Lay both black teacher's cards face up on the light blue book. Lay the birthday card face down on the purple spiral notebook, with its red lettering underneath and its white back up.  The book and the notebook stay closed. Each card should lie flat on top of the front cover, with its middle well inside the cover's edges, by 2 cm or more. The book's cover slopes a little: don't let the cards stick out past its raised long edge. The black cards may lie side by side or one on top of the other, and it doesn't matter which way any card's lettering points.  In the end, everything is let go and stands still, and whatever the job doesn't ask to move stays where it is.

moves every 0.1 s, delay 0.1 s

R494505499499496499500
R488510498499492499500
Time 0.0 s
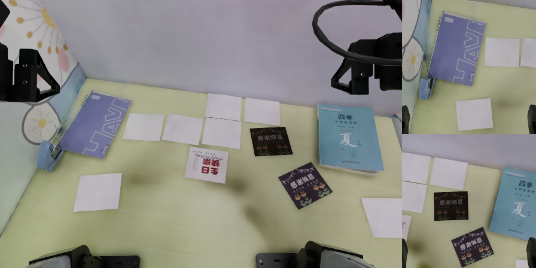C562 R565565311498588548600501502098 L430566307501589546600500498098

R471525496497482497500
R455533495497472495500
R445536493499465494500
R446535494501463493500
R448535496502463493500
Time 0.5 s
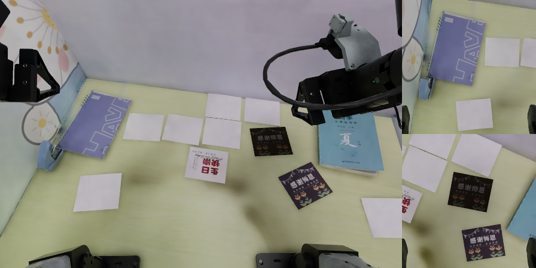C562 R551580307488593535596501529098 L430566307501589546600500498098

R448537498501463494500
R447538499501463494500
R447542499500463494500
R446548500499463494500
R446551500498463494500
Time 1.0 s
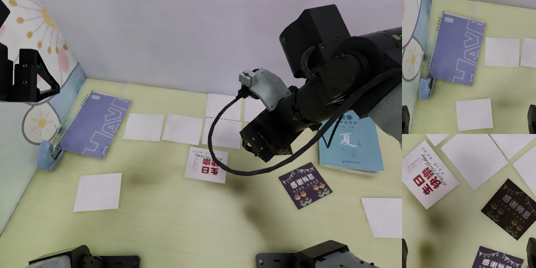C562 R526600303480596520567499574098 L430566307501589546600500498098

R446552500498463495500
R446553500498462496500
R455548499499468497500
R462542499500473498500
R475530499501481500500
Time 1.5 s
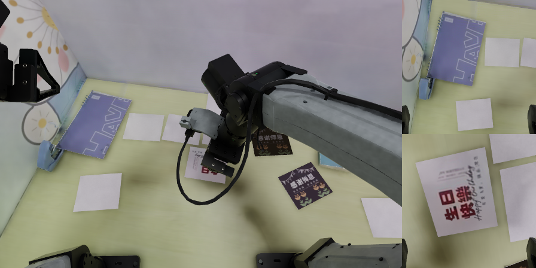C562 R508621301482598505530501595098 L430566307501589546600500498098

R484522500501487501500
R492513499500492501500
R495507498499495501500
R496505496499496501500
R497504495498496500500
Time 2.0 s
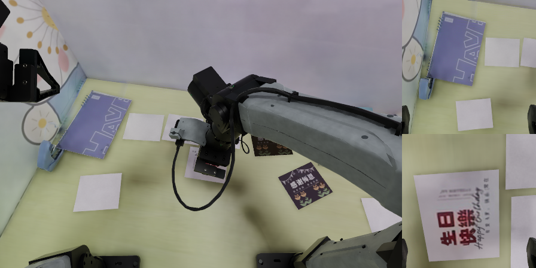C562 R504625302481598506523499597098 L430566307501589546600500498098

R497504494498496500500
R498504494498496500500
R498504494498497500500
R499503495
R499502496
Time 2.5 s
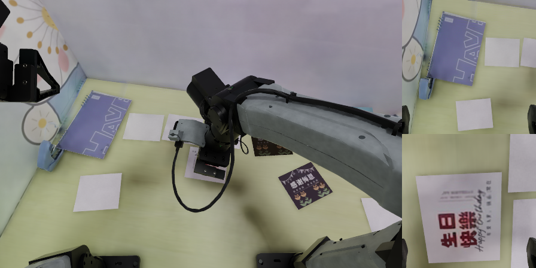C562 R504626302481598505520499598098 L430566307501589546600500498098

R499501498
hold
hold
R497506499
R493512499499499500500
R491518500
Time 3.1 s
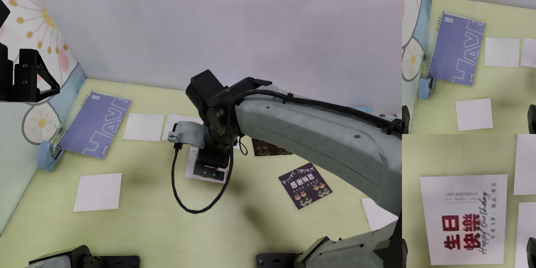C562 R503628301481598503518501598098 L430566307501589546600500498098

R490520502
R492516503
R493513504
R494508505502501502500
R496505506
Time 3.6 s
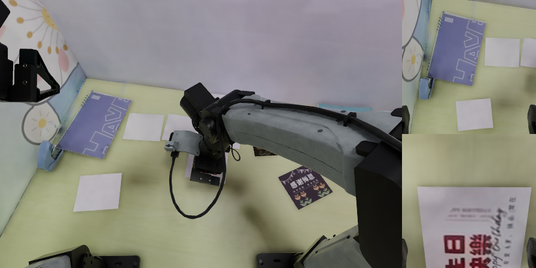C562 R501635300482598501516502599098 L430566307501589546600500498098

R497502505
R498501504
R499500503
R499500502
R499500502
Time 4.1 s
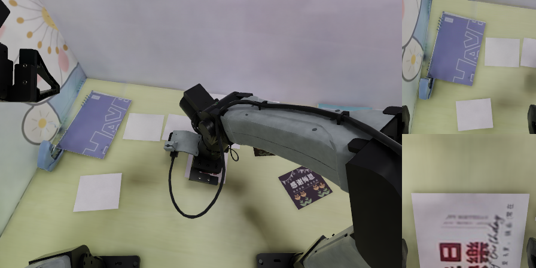C562 R500635300481598502516501599098 L430566307501589546600500498098

R499500502
hold
R500503502
R501506502500503500500
R501508501
R501508501
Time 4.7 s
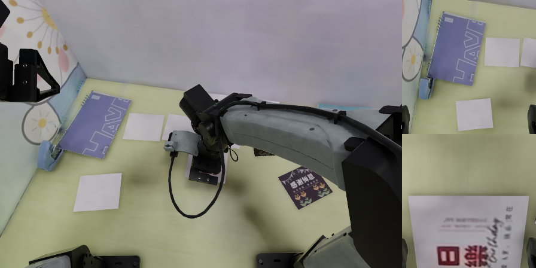C562 R500637301481598502516501599098 L430566307501589546600500498098

R500504502
R501504502
R502504501
R502503500
R502503500
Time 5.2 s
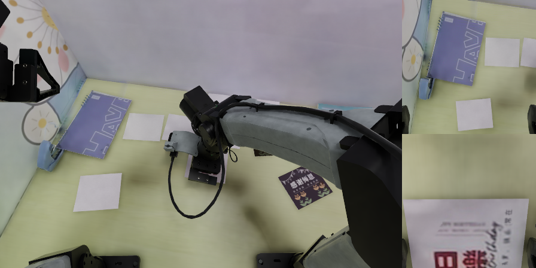C562 R500637301480598503517500599098 L430566307501589546600500498098

R502503500
R502503499
R503503499
R503504499
R503504499500500499500
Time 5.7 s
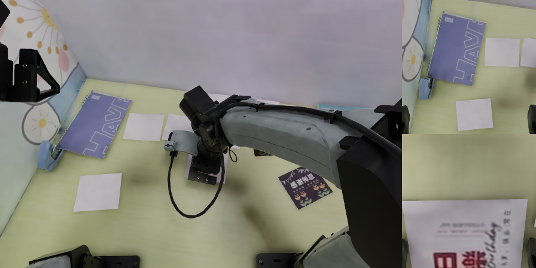C562 R499637301480598503518500598098 L430566307501589546600500498098

R502504499500500499472
R502504499500500499472
R503503498499500498484
R505504497
R505504497
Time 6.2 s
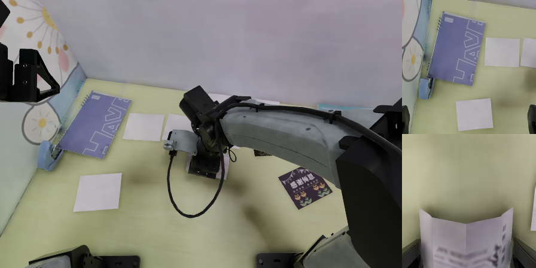C562 R499637302479598505518499598072 L430566307501589546600500498098

R504503497
R504503497
R504503497
R504503498
R504503498
R504503498
R504503498
R504503497
R504503497
R504503498
R504493498
R504483498
R504472497
R504460498
R501459502
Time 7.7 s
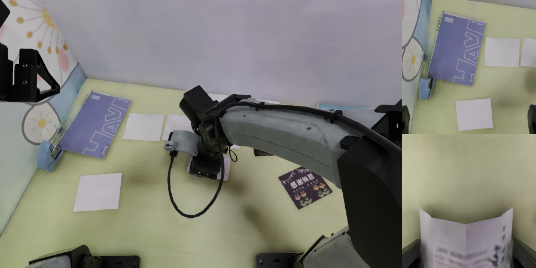C562 R500636301481598501518502598071 L430566307501589546600500498098

R500460503503500501500
R499460508503502501500
R497457515503504501500
R493459524504505502500
R493468526503504501500
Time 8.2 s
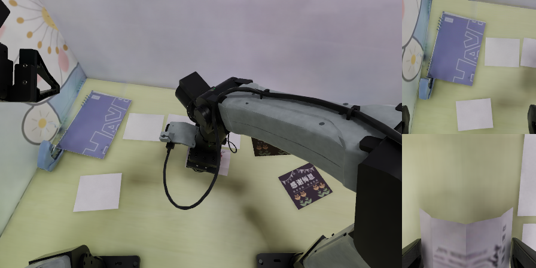C562 R497626305480598503519501598071 L430566307501589546600500498098

R498482521501504499500
R501491517499503498500
R502492512
R501488511
R501486508
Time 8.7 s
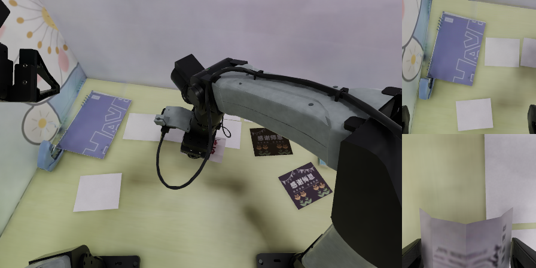C562 R496626310481598503523502597071 L430566307501589546600500498098

R501485506
R502486505
R502486505
R502486505
R502488504
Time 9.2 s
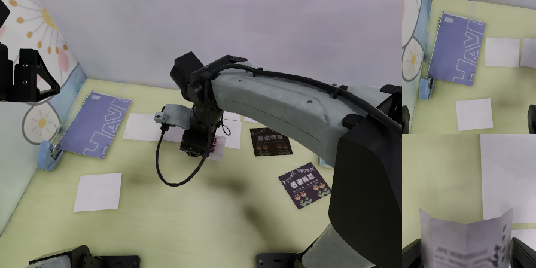C562 R496625311481598503523502597071 L430566307501589546600500498098

R502492502
R502495501
R501495501
R500496502
R500496502
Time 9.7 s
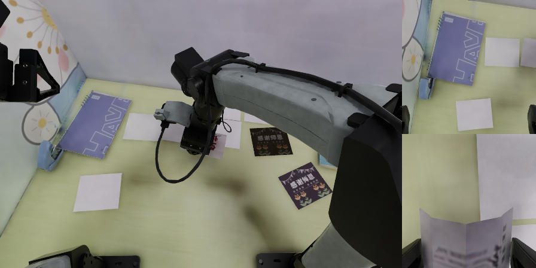C562 R496623312481598503524502597071 L430566307501589546600500498098

R500496502
R500497501
R499497501
R499497501
R499497501
R499497501
R499497501
R499497501
R499498501
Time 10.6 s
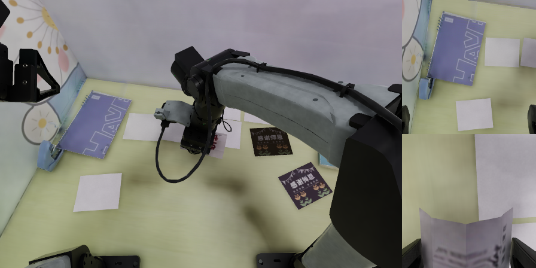C562 R496623312481598503524501597071 L430566307501589546600500498098

hold
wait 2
R501494504499502502500 L504502501500500497500
R502487507497503504500 L508504501500499494500
R505481511490510511500 L519511504499498485500
R507479511483516517500 L531516506500497477500
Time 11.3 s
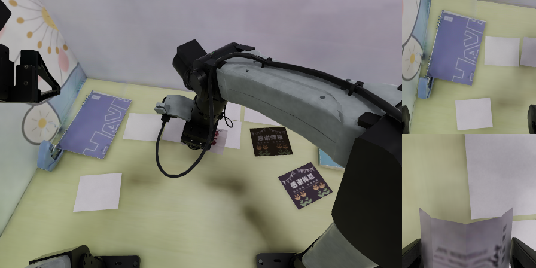C562 R497619315479598506526500597071 L431567307502589545600499498098

R506484506476520522500 L539517509501496471500
R503490500472521525500 L543514511502495468500
R498496496469522526500 L546508512504495467500
R494500495467522527500 L547505513506495466500
R492500498467522528500 L548504513506495466500
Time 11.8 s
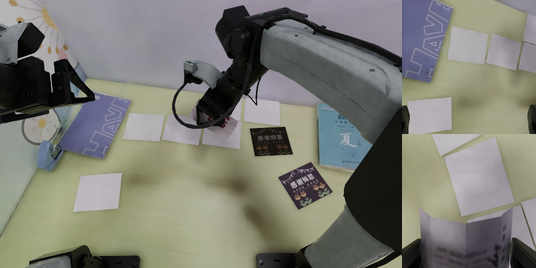C562 R503608323451587498547528584071 L444580309530587540593465507098

R492499499467523529500 L548503514506495465500
R492498501467523530500 L547501515506495465500
R492498502467524531500 L547500515506495465500
R492502502466523531500 L547498516507495465500
R492503505467523532500 L547496517507495465500
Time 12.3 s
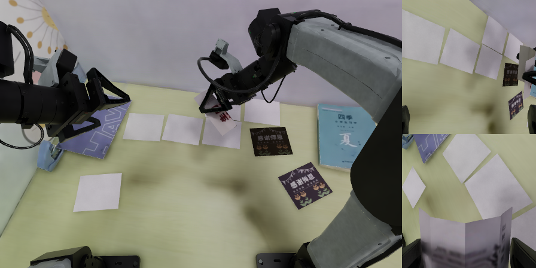C562 R504604325427569494553562558071 L458588311553573542575436516098

R492500509469523532500 L547494518507495465500
R492498511471524533500 L546493520507495465500
R493493513473524533500 L546491520508495464500
R494485515476523533500 L546488521509495464500
R494474519480523534500 L547485523510495464500
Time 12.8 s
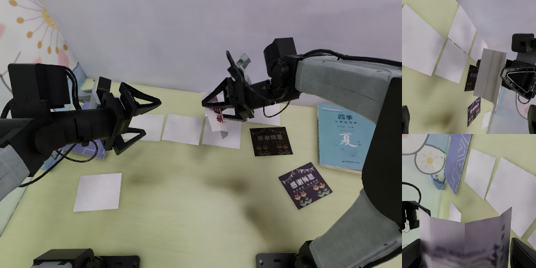C562 R504608327409542503542590513071 L475599314572551547545414524098

R494470521482522534500 L548482526510495464500
R493472519483520532500 L543481526510496468500
R493474515483519530500 L539479525511495471500
R491476511486515527500 L528473522512495478500
R489480508489512523500 L518467519513495484500
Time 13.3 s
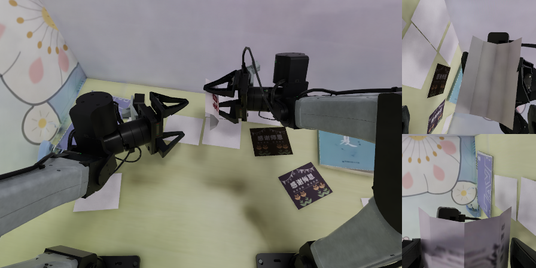C562 R503604334404520522518598488071 L492606319582527550513405529098

R492488506491509517500 L508465515513496489500
R492496502494505511500 L504474510510497493500
R495500500497502506500 L501482507507498495500
R496505498498501504500 L501486505506499497500
R496510497497500502500 L502488504505500498500
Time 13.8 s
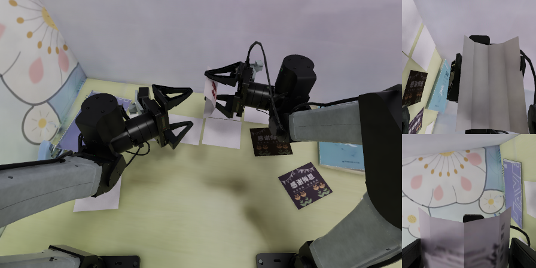C562 R502596337405506530501598481071 L495600323582514555502403522098

R496513496497500502500 L502490503504500498500
R497513497 L502491503504500498500
R498508498 L502493502503500499500
L501494502
R499497500 L501496501
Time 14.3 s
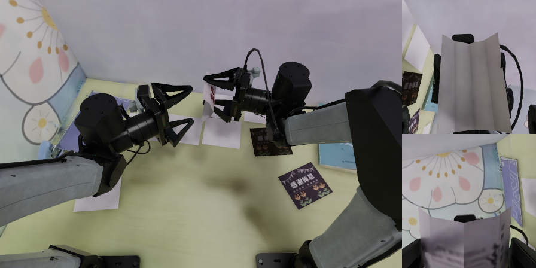C562 R502600336405506530499597477071 L495599323583512555501402520098

L500496501
L500497501
L500497501
L500498501
hold
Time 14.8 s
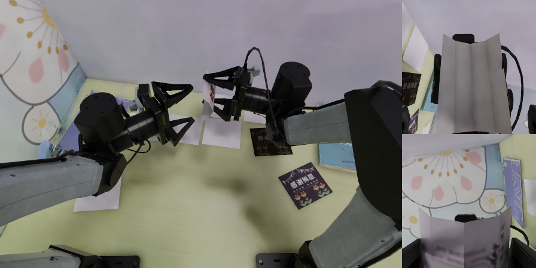C562 R501599336405505530499598479071 L496598323583511555501402519098

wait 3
R496501497500498499500 L503500497
R492501495 L506500494
R486501491500495499500 L506500494
R483501489500494499500 L502500495
R482501488500494499500 L499500497
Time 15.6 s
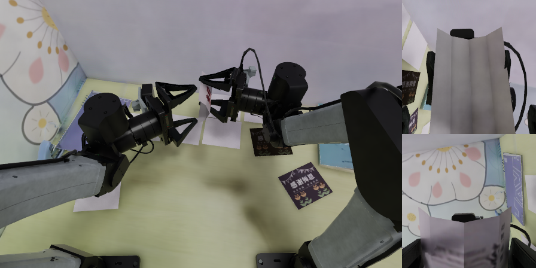C562 R497599334404505526499598479071 L498598323583511554501402518098

R483501488500494499500 L498500497
R486501490500495499500 L498501496
R490501492500496499500 L499501496
R495501495 L499502496
R498501498 L499505497
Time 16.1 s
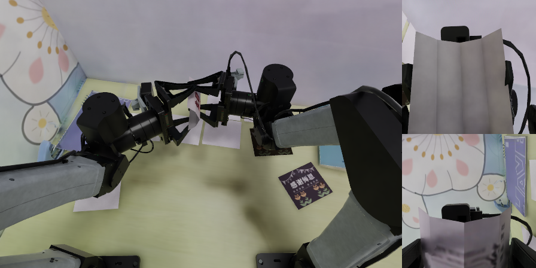C562 R492599330402505520501598479071 L497597323583510555500401517098

L499506497497500500472
L500505498498500500472
L500503499498500500486
hold
hold
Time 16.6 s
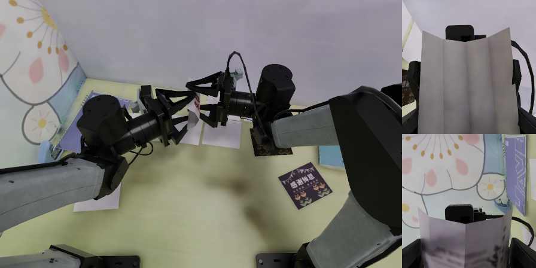C562 R492599330402505520501598479071 L497598322583511555501402519071

hold
hold
hold
R500498500 L500498500
R500497500 L500497500
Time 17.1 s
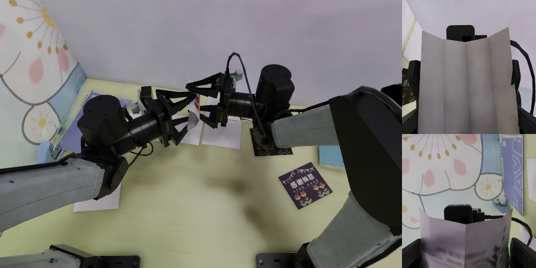C562 R492600330402506520502598478071 L497599322583512555501402520071

R500497500 L500497500
R500497500 L500497500
R500497500 L500497500
R500497500 L500497501
R500497500 L500497501
R500497500 L500497501
R500497500 L500498500
R500497500 L500498501
R500497500 L500498501
R500498500
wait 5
R500499500500500501527
R500499500500500501527
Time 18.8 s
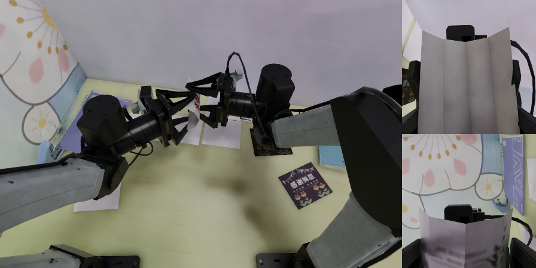C562 R492600330402506520502598478077 L497598322583512555501402520071

R500499500500500501515
hold
L500502500
L500502500
R504500500 L496502500
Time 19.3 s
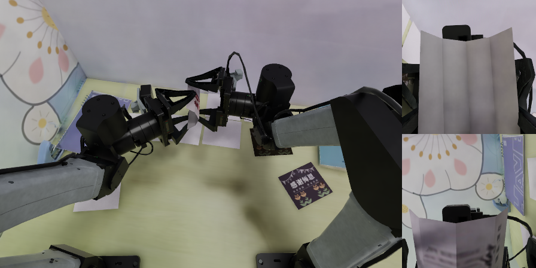C562 R492600330402506520501598478097 L497597322583510555500402518071

R508500499 L492502500
R523503493498501497500 L476503501499501503500
R537505487496502493500 L460505501500501506500
R556511477490507484500 L441511501501505517500
R564518467484510477500 L434518498501510527500
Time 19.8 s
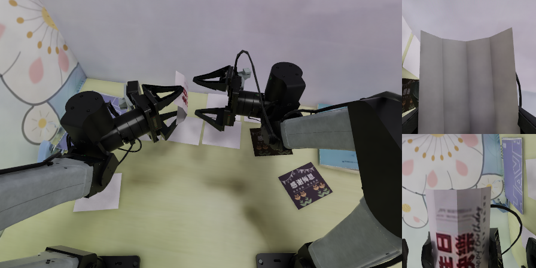C562 R499597329403508523503598479097 L487596325580511559503401515071

R563531457477511471500 L436524495501514534500
R562545451469512468500 L443533487499517537500
R565551449465515464500 L450544479495518539500
R570545445465517460500 L449547478494518540500
R570540440466516458500 L449549478494517541500
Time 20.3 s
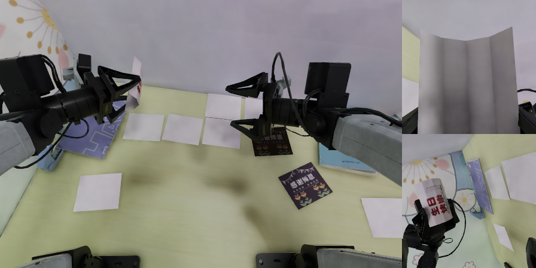C562 R521601322416540536525588460097 L458596332570540559550413500071

R566540436465515458500 L451550477494516541500
R560541435464514461500 L456550476494515540500
R554541438464513464500 L456547480495513539500
R553538442466514465500 L455546485496512539500
R553532446469514466500 L454545488497511539500
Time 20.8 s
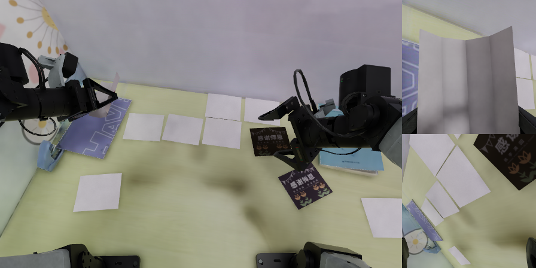C562 R543612307452582531545553429097 L439608331547570554587452488071

R554528448470515466500 L455547491497510537500
R554528448470517466500 L457548493498509535500
R549527451472516469500 L464552494498507529500
R543526453474515473500 L470557492497506524500
R531526457478511480500 L480549492497504515500
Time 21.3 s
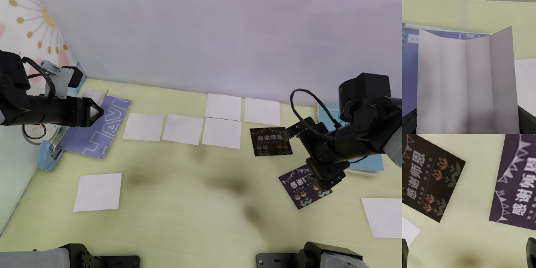C562 R560620297490598517544520412097 L425621331519582554597493477071

R522526460480509486500 L487539493497502509500
R514521466482506491500 L492526494497501504500
R509515472485504494500 L496520493496500501500
R506512475487502496500 L499519491495500499500
R504511476488501497500 L500521489494500498500
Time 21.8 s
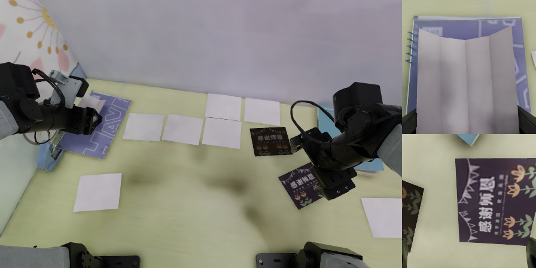C562 R565623293501599510539509408097 L421626332512582556597503475071

R503511476488501498500 L501521487493500497500
R503511476488501498500 L501522487493500497500
R502509479489501499500 L502519487493500497500
R501506482491501499500 L503512491495500498500
R500503487493500500500 L503505495
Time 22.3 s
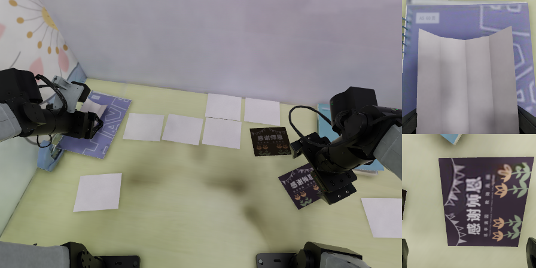C562 R565626289503600503539502408097 L421630330512584553597501475071

R500501492496500500500 L502502496
R500501496 L502502496
L502502496
L502502497
L501501498
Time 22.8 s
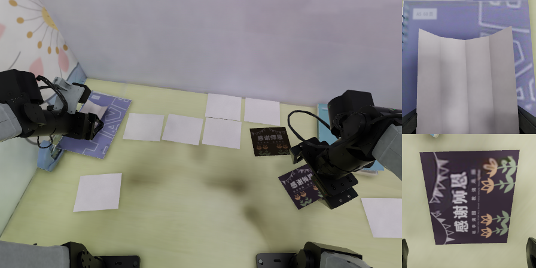C562 R565626287503600499539498408097 L421630330513585552597501475071

L501501498
hold
hold
hold
R499506499 L500501501
R499513498 L500503500
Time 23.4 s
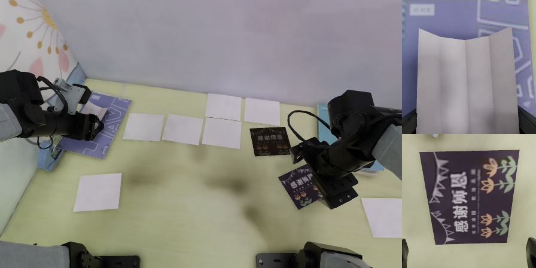C562 R565626287503600499539498408097 L421631329513585551597500475071

R500519498 L500504501501500499504
R501520504 L500505501
R502517510505499499500 L500504503502500500511
R502514513506499499500 L499501505503500500509
R502509515507499499500 L499499507504500501513
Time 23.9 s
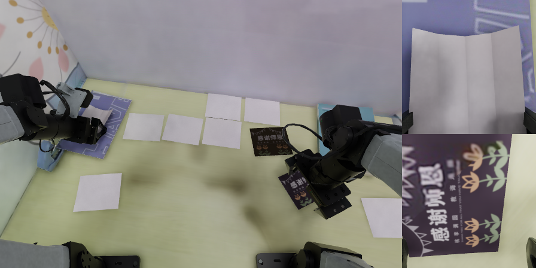C562 R565634282502600494539493408097 L422634327514586548597498475083

R502506514506499499500 L498498509504500501509
R502503514506499499500 L498497509504500501511
R502501512505499499500 L498497509504500501507
R502500511505500499500 L498496509504500501500
R502500510505500499500 L498495509505500501500
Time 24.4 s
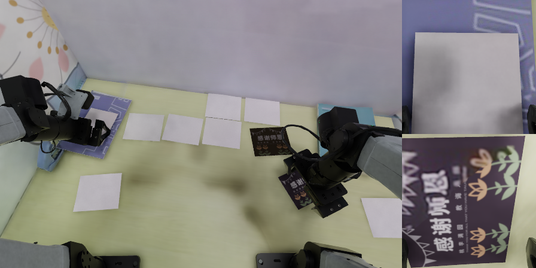C562 R565635283503600495539495408097 L422634327514586549597498475098

R502500510505500499500 L498496508504500501500
R502500508504500500500 L499497506
R501500506 L500498503
R500500503
R500499502
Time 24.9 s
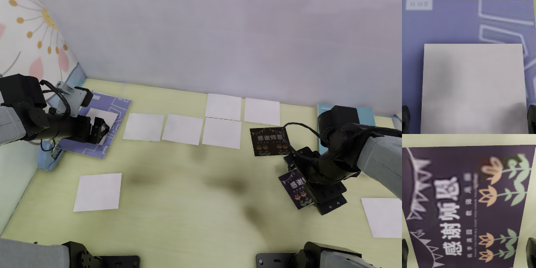C562 R565636286503600499539498408097 L421633329513585552597501475098

R500499500
R500502500
R500505500
R500507500
R500508500
R500506500
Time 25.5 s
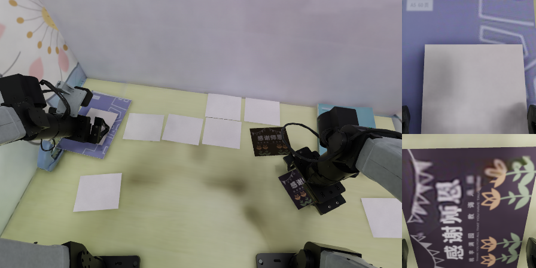C562 R565637286503600500539498408097 L421633329513585552597501475098

R500504501
R500502500
R500502500
R500502500
R500502500
R500502500
R499502499
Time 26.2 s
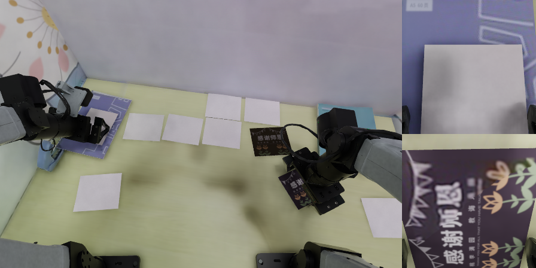C562 R565638286503600500539499408097 L421633329513585552597500475098

R499502499
R499502499
R499503499
R499503498499499500472
R499503498499499500472
R499503497499499500483
R499500497
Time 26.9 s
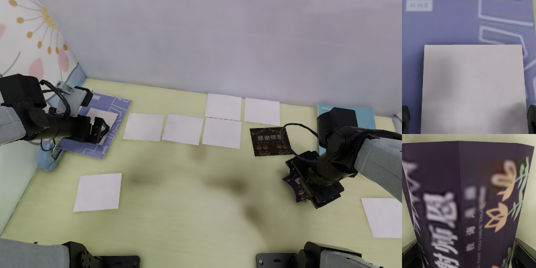C562 R565638287503600501539499408072 L421633329513585552597500475098

R499500497
R499500497
R499500497
R499500497
R499500497
R499500497
R499500497
R499500497
R499500497
R499500497
R499500497
R499490497 L500493500
R499480497 L500486500
R499468497 L500464498
R499457498 L499442498
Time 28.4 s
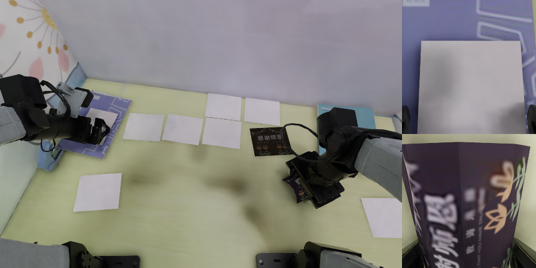C562 R565637286503600500539499408071 L422633328514586550597499475098

R500457500500501500500 L498433495503500501500
R501464497499502500500 L499440488
R512471503497509501500 L500467480
R523472513497516501500 L500486477497500499500
R530477522498516501500 L499493485
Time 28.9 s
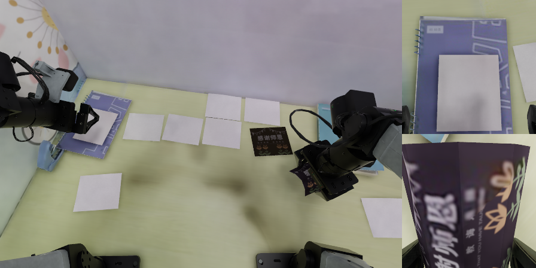C562 R570625291504600501533500406071 L422615326514585552597499476098

R529485524498513501500 L498493491
R523490518498509501500 L498494494
R519491516498506501500 L498494495
R512491512499503501500 L498494496
R508491509 L498494496
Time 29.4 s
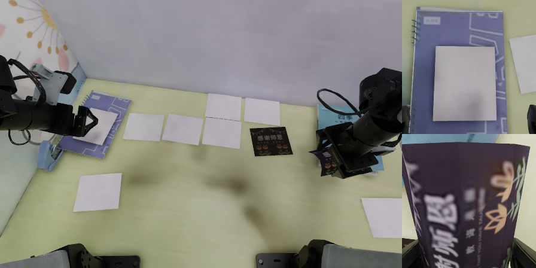C562 R580624299503600499521499402071 L422615324514585551597498476098

R503491504 L498495497
R501490502 L499497498
R500490501
R499490501
R499490501
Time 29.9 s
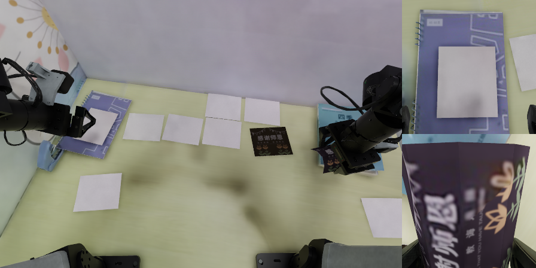C562 R581624300503600499520498402071 L421613323514585552597500475098

R499490501
R499492500
R498496498
R498498497
R498499498
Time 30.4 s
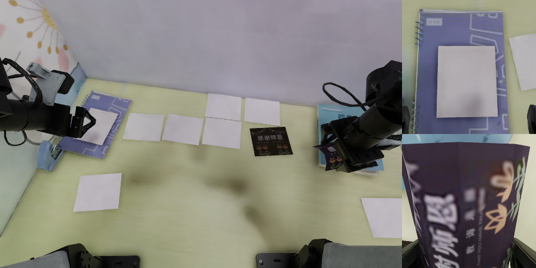C562 R582622301503600499521499402071 L421613323514585551597500475098

hold
hold
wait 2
R505497506500497499500 L501493498500499500500
R510494510500493499500 L503485495499498500500
R518492517499482498500 L507463487498495500500
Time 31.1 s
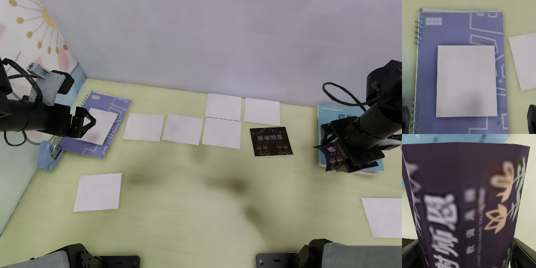C562 R582621301503600499522499402071 L422613323514585551597500475098

R523493518497473497500 L510442483498492501500
R524496517495466496500 L511426481498489502500
R523498514494462495500 L513424477496487502500
R523501512493460494500 L514432471492486501500
R524503511493459494500 L513438467489485500500
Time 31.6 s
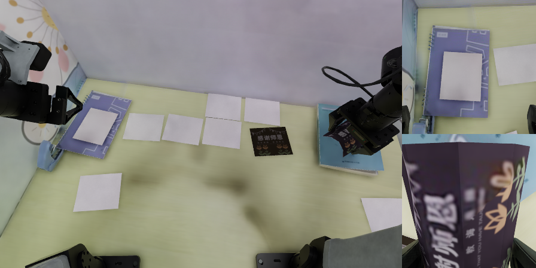C562 R589617311505600501553498415071 L425588318509583555598501482098

R524506511493458494500 L510448468489486500500
R524509511493458493500 L508457470490487500500
R522515511494460493500 L505475476490489500500
R522520512495462493500 L502486482491492501500
R521527512497468494500 L499497490492494501500
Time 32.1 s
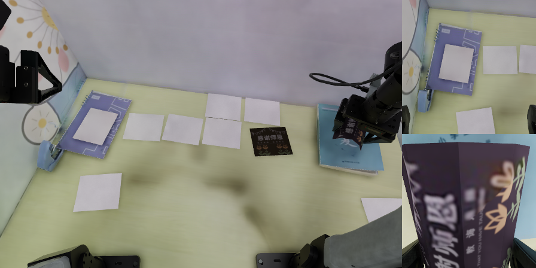C562 R595620315508600498587492451071 L430567309504586551600499494098

R520532514499474493500 L497501497494495502500
R516529512501483494500 L497501501496496502500
R512527508501489495500 L497499504498497502500
R510520505501494495500 L496498505499498503500
R509515504501497496500 L496498505499498503500
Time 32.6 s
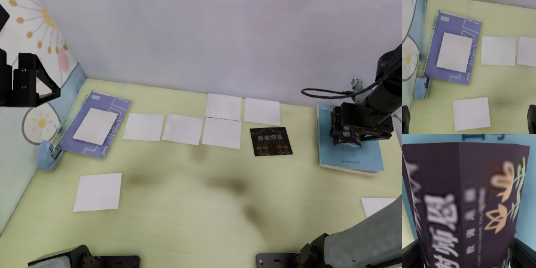C562 R599627318510599499596490476071 L431567306503588547600498497098

R508512502500499496500 L497498504
R507512501500500496500 L498499503
R507512500500500497500 L499499501
R506512500499500497500
R505510500
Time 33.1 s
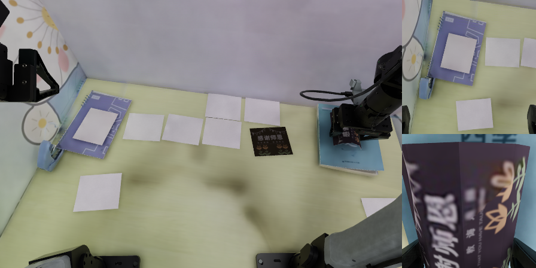C562 R599629318512599499597488477071 L430566307500589546600500498098

R504506500
R502502500
hold
hold
hold
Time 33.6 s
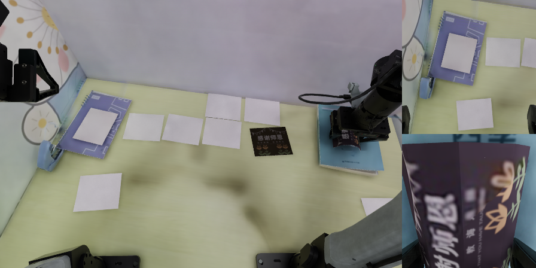C562 R601631318514599499596486477071 L430566307500589546600501499098

hold
R499499499500500500527
R499499499500500500527
R500499500500500500515
hold
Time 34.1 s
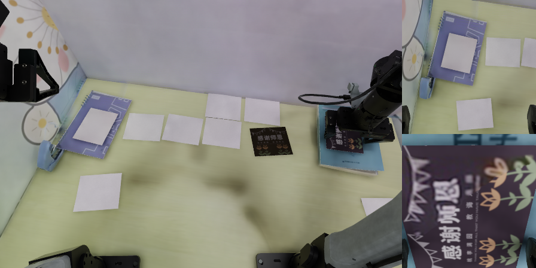C562 R601631318514599498596486477097 L430566307500589546600501499098

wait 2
R498491501501502500500
R496483502
R481470502502513501500
R467456503503523501500
R455455502504533502500
R449458500505538502500
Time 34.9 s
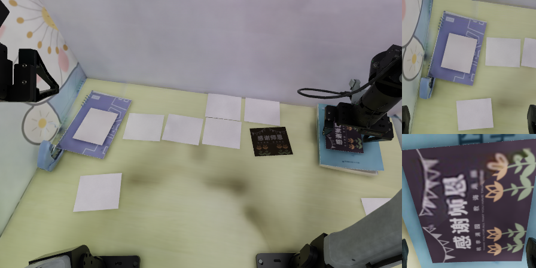C562 R596627319513599498593487467097 L430566307500589546600501499098

R449469496504542503500
R450477494503544504500
R450482495504545505500
R449484497505545505500
R447486497506545505500
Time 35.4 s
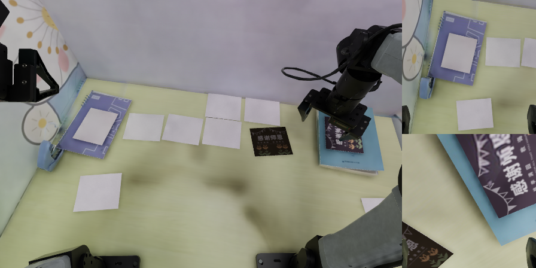C562 R579621321512599496571489430097 L430566307500589546600501499098

R446491495505545506500
R444498493504545506500
R443504492503546506500
R447509494503541506500
R452512498504536505500
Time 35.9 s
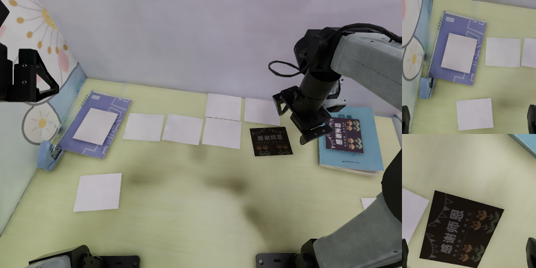C562 R559622321508600496532494405097 L430566307500589546600501499098

R465511500504527504500
R475510501503519504500
R485506500502513503500
R490504499500508503500
R491502498499505503500
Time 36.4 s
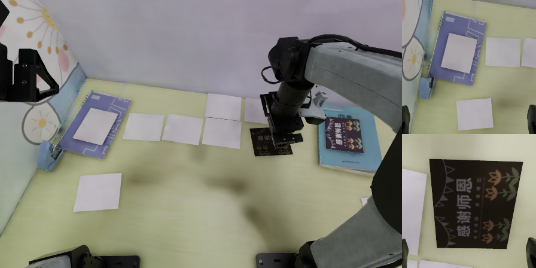C562 R549626321506600499507499400097 L430566307500589546600501499098

R492502497499503503500
R492502497499503503500
R492502496498502502500
R493501496498502502500
R495501496
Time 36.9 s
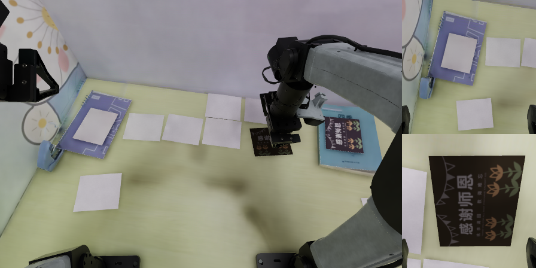C562 R548626322504600500505499400097 L430566307500589546600501499098

R498501497
R500501497
R500501497
R501501497
R501501497
R501501497
R501501497
R501500497
R501500498
R500500498
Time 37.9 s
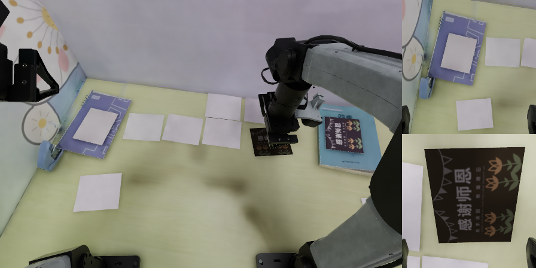C562 R547626321503600499504499400097 L430566307500589546600501498098

hold
hold
R500506498
R500513497
R500519496
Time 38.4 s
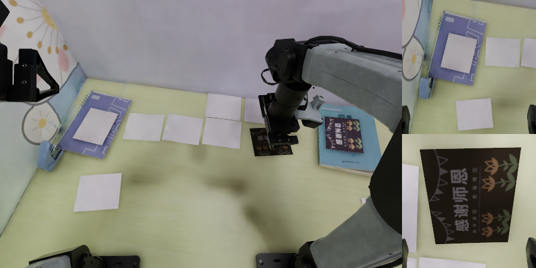C562 R547628319504600496504495400097 L430566307500589546600501498098

R499521502503499500500
R499518508506499500500
R498515512507499501500
R498510514507499501500
R498507514506499501500
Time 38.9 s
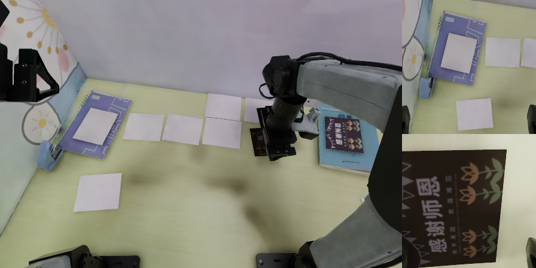C562 R548634315504600493504493400097 L430566307500589546600501498098

R498504513506499500500
R499503511505499500500
R499502510505499500500
R499502510505499500500
R499502510505500500500
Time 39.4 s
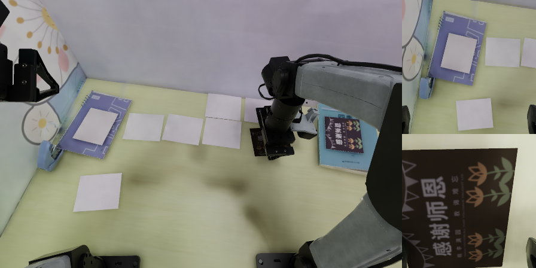C562 R548635316504600494504494400097 L430566307500589546600500498098

R499501510505499500500
R500501508504499500500
R500500506
R500500503
hold
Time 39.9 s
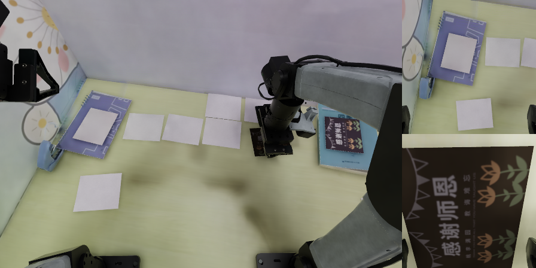C562 R547636319503600498504498400097 L430566307500589546600500498098

hold
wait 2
R501502500
R501505501
R501505501
R501507501
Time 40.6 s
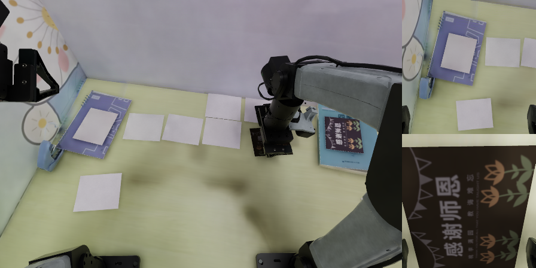C562 R547636319503600499505498400097 L430566307500589546600500498098

R502508500
R501506501
R501504501
R501503501
R501503501
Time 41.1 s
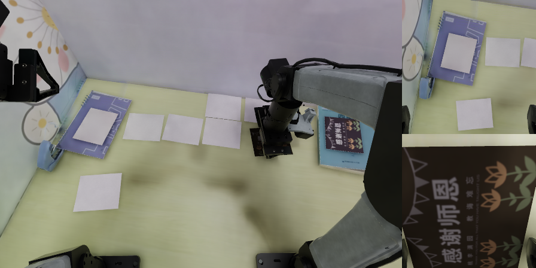C562 R547637319503600498505498400097 L430566307500589546600500498098

R501503501
R501503501
R501503501
R501503501
R501503501
R501502501
R501502501500500500472
R501502501500500500472
R501502501500500500484
R501502500
R502502500
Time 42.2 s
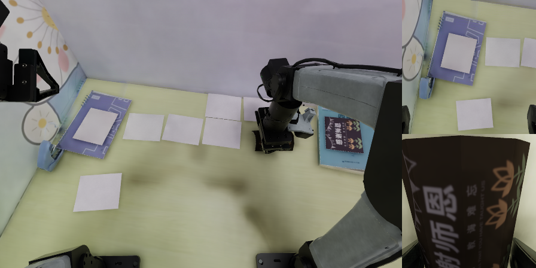C562 R547638319503600499505499400071 L430566307500589546600500498098

R501502500
R501502500
R501502499
R501502500
R501502499
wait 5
R500492499
R500482499
R500470499
R500458500
R502455500500503500500
R505457498501505500500
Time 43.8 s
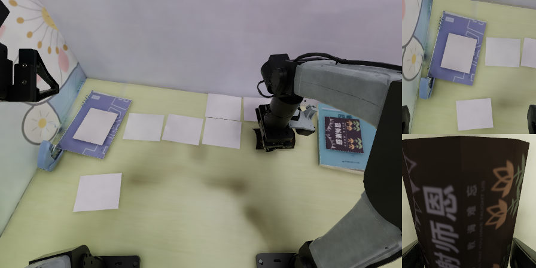C562 R547633321504600498505498400071 L430566307500589546600500498098

R520461494500514500500
R535460493501523500500
R548464495502526500500
R552468495502524500500
R544473495502516500500
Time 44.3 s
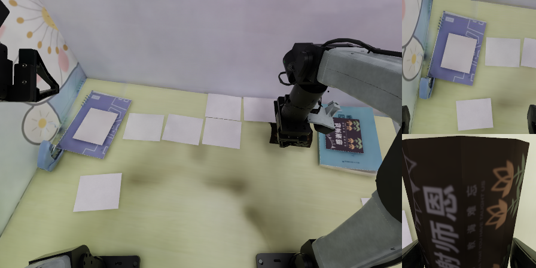C562 R560628320503600495485496401071 L430566307500589546600500498098

R536475497503510500500
R523477498503505500500
R515478499503502500500
R507478499
R503479500
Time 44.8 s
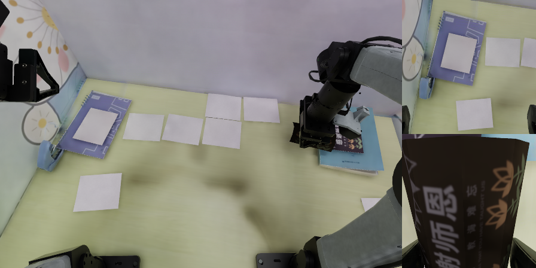C562 R571627319502600495475496403071 L430566307500589546600500498098

R502479500
R502479500
R501479500
R501479500
R501481499
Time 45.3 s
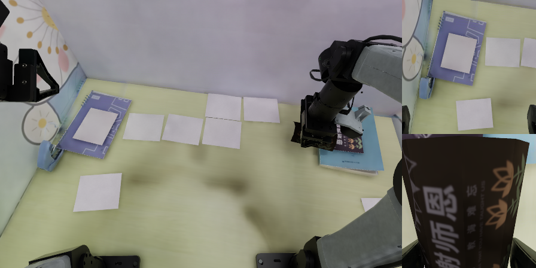C562 R571626319503600496476496403071 L430566307500589546600500498098

R501485498
R500491498
R499497499
hold
hold
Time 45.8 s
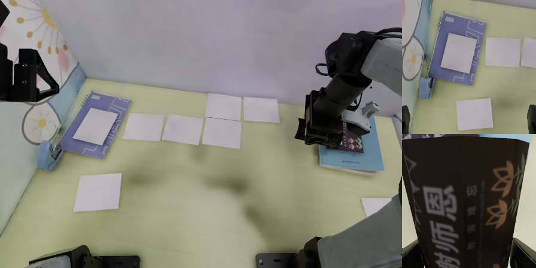C562 R571622319503600497475498403071 L430566307500589546600500498098

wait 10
R506499501500496500500
R513496501499493499500
R522493501498481499500
R529491499497471498500
R530495495494463498500
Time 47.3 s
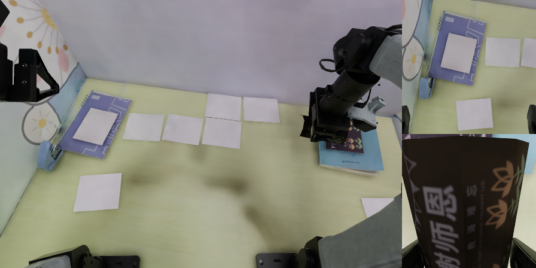C562 R575619320503600500483500401071 L430566307500589546600500498098

R528499493492458497500
R526502493491456496500
R526505493490455496500
R526507493490455496500
R526508494490455496500
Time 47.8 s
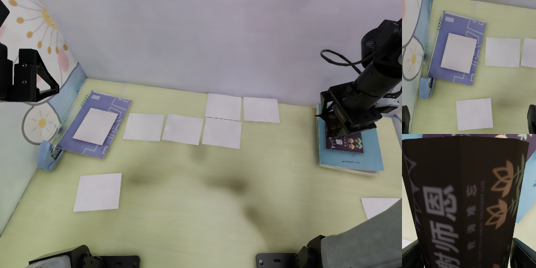C562 R585616320506600501529499404071 L430566307500589546600500498098

R526510494491454495500
R525511496491454495500
R526514497492454495500
R526517499493455495500
R526521501494457496500
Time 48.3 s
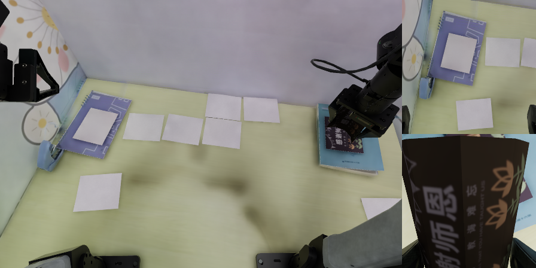C562 R592616318509600499572492431071 L430566307500589546600500498098

R525526503495459496500
R521535502495465496500
R518542502495470496500
R513539502496479497500
R511534504497486497500
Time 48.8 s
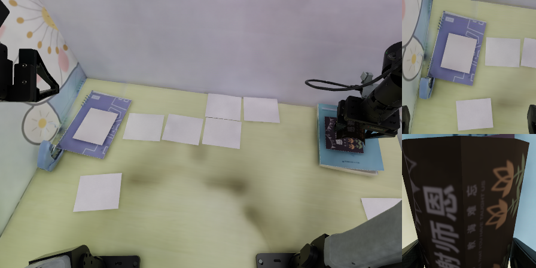C562 R598622317511599499594489467071 L430566307500589546600500498098

R510524504499492497500
R509519503499495497500
R507516501499497498500
R507516500498498498500
R506516499498499498500
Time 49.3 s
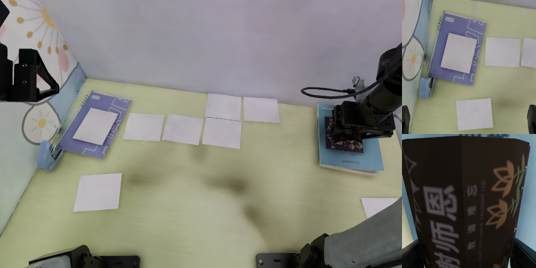C562 R599626318513599501596488475071 L430566307500589546600500498098

R506516498497499498500
R504514498
R503508499
R502503500
hold
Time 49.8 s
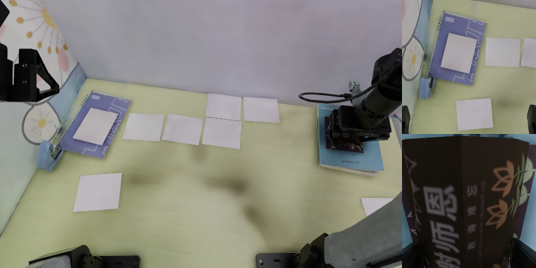C562 R600630318514599498596486477071 L430566307500589546600500498098

hold
hold
hold
R499500499500500501527
R499500499500500501527
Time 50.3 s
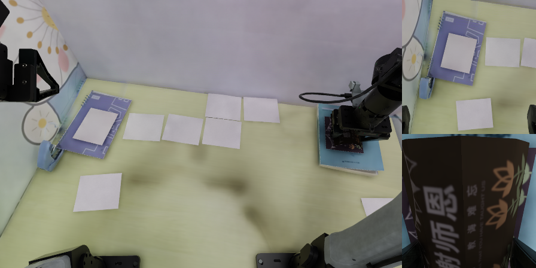C562 R601630318515599499596485477077 L430566307500589546600500498098

R499500500500500501515
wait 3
R499493501
R499487501
R496468501504500501500
R493449500507500502500
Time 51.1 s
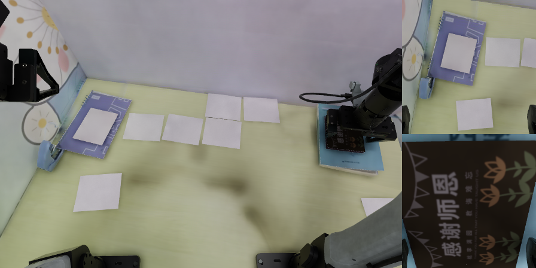C562 R601629318515599498596486477097 L430566307500589546600500498098

R487436499515499504500
R480427498522499505500
R477438496523498506500
R474458494520498507500
R476480493513497507500
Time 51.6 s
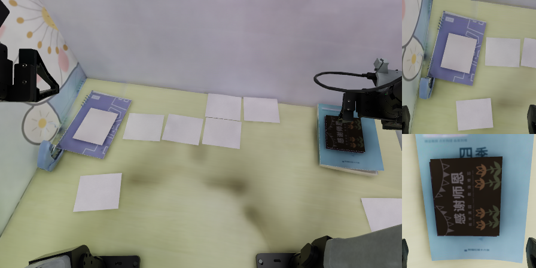C562 R597609318513597520596492474097 L430566307500589546600500498098

R480490497510498506500
R488489503509499504500
R493486506509499502500
R496484508509499500500
R497484507508500500500
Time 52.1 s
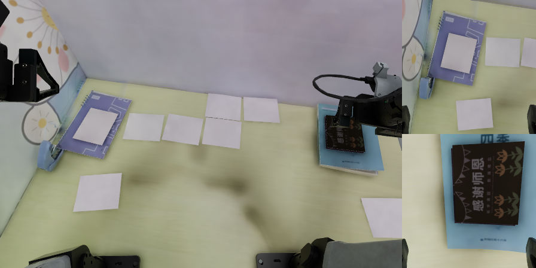C562 R593610315507597522597498476097 L430566307500589546600500498098

R497484506508500500500
R497484505507500500500
R498487505506500499500
R499492503504500500500
R500497503
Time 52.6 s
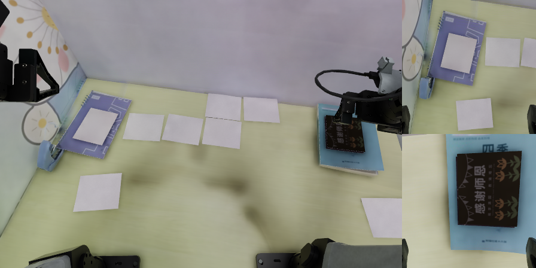C562 R592606316507596528597499476097 L430566307500589546600500498098

hold
hold
hold
hold
hold
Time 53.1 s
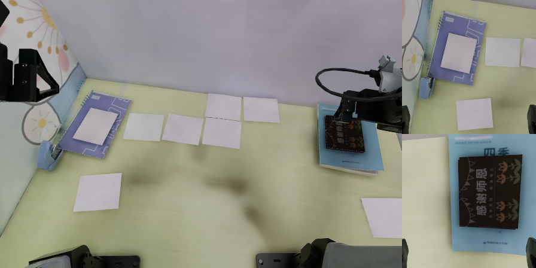C562 R592606317507596528597500476097 L430566307500589546600500498098

hold
hold
hold
hold
hold
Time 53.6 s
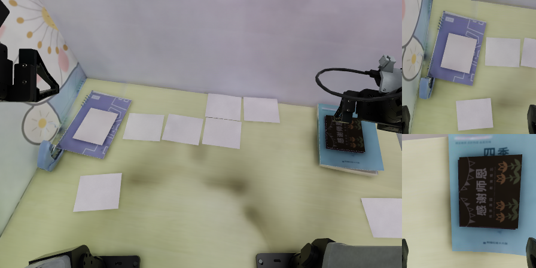C562 R592606317507596528597500476097 L430566307500589546600500498098

hold
hold
hold
hold
hold
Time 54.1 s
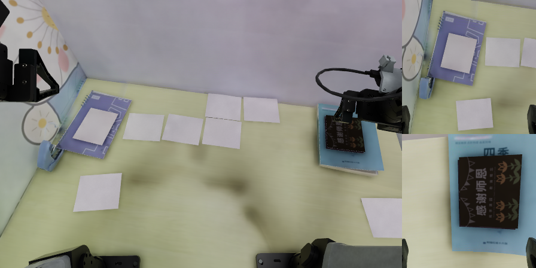C562 R592606317507596528597500476097 L430566307500589546600500498098

done
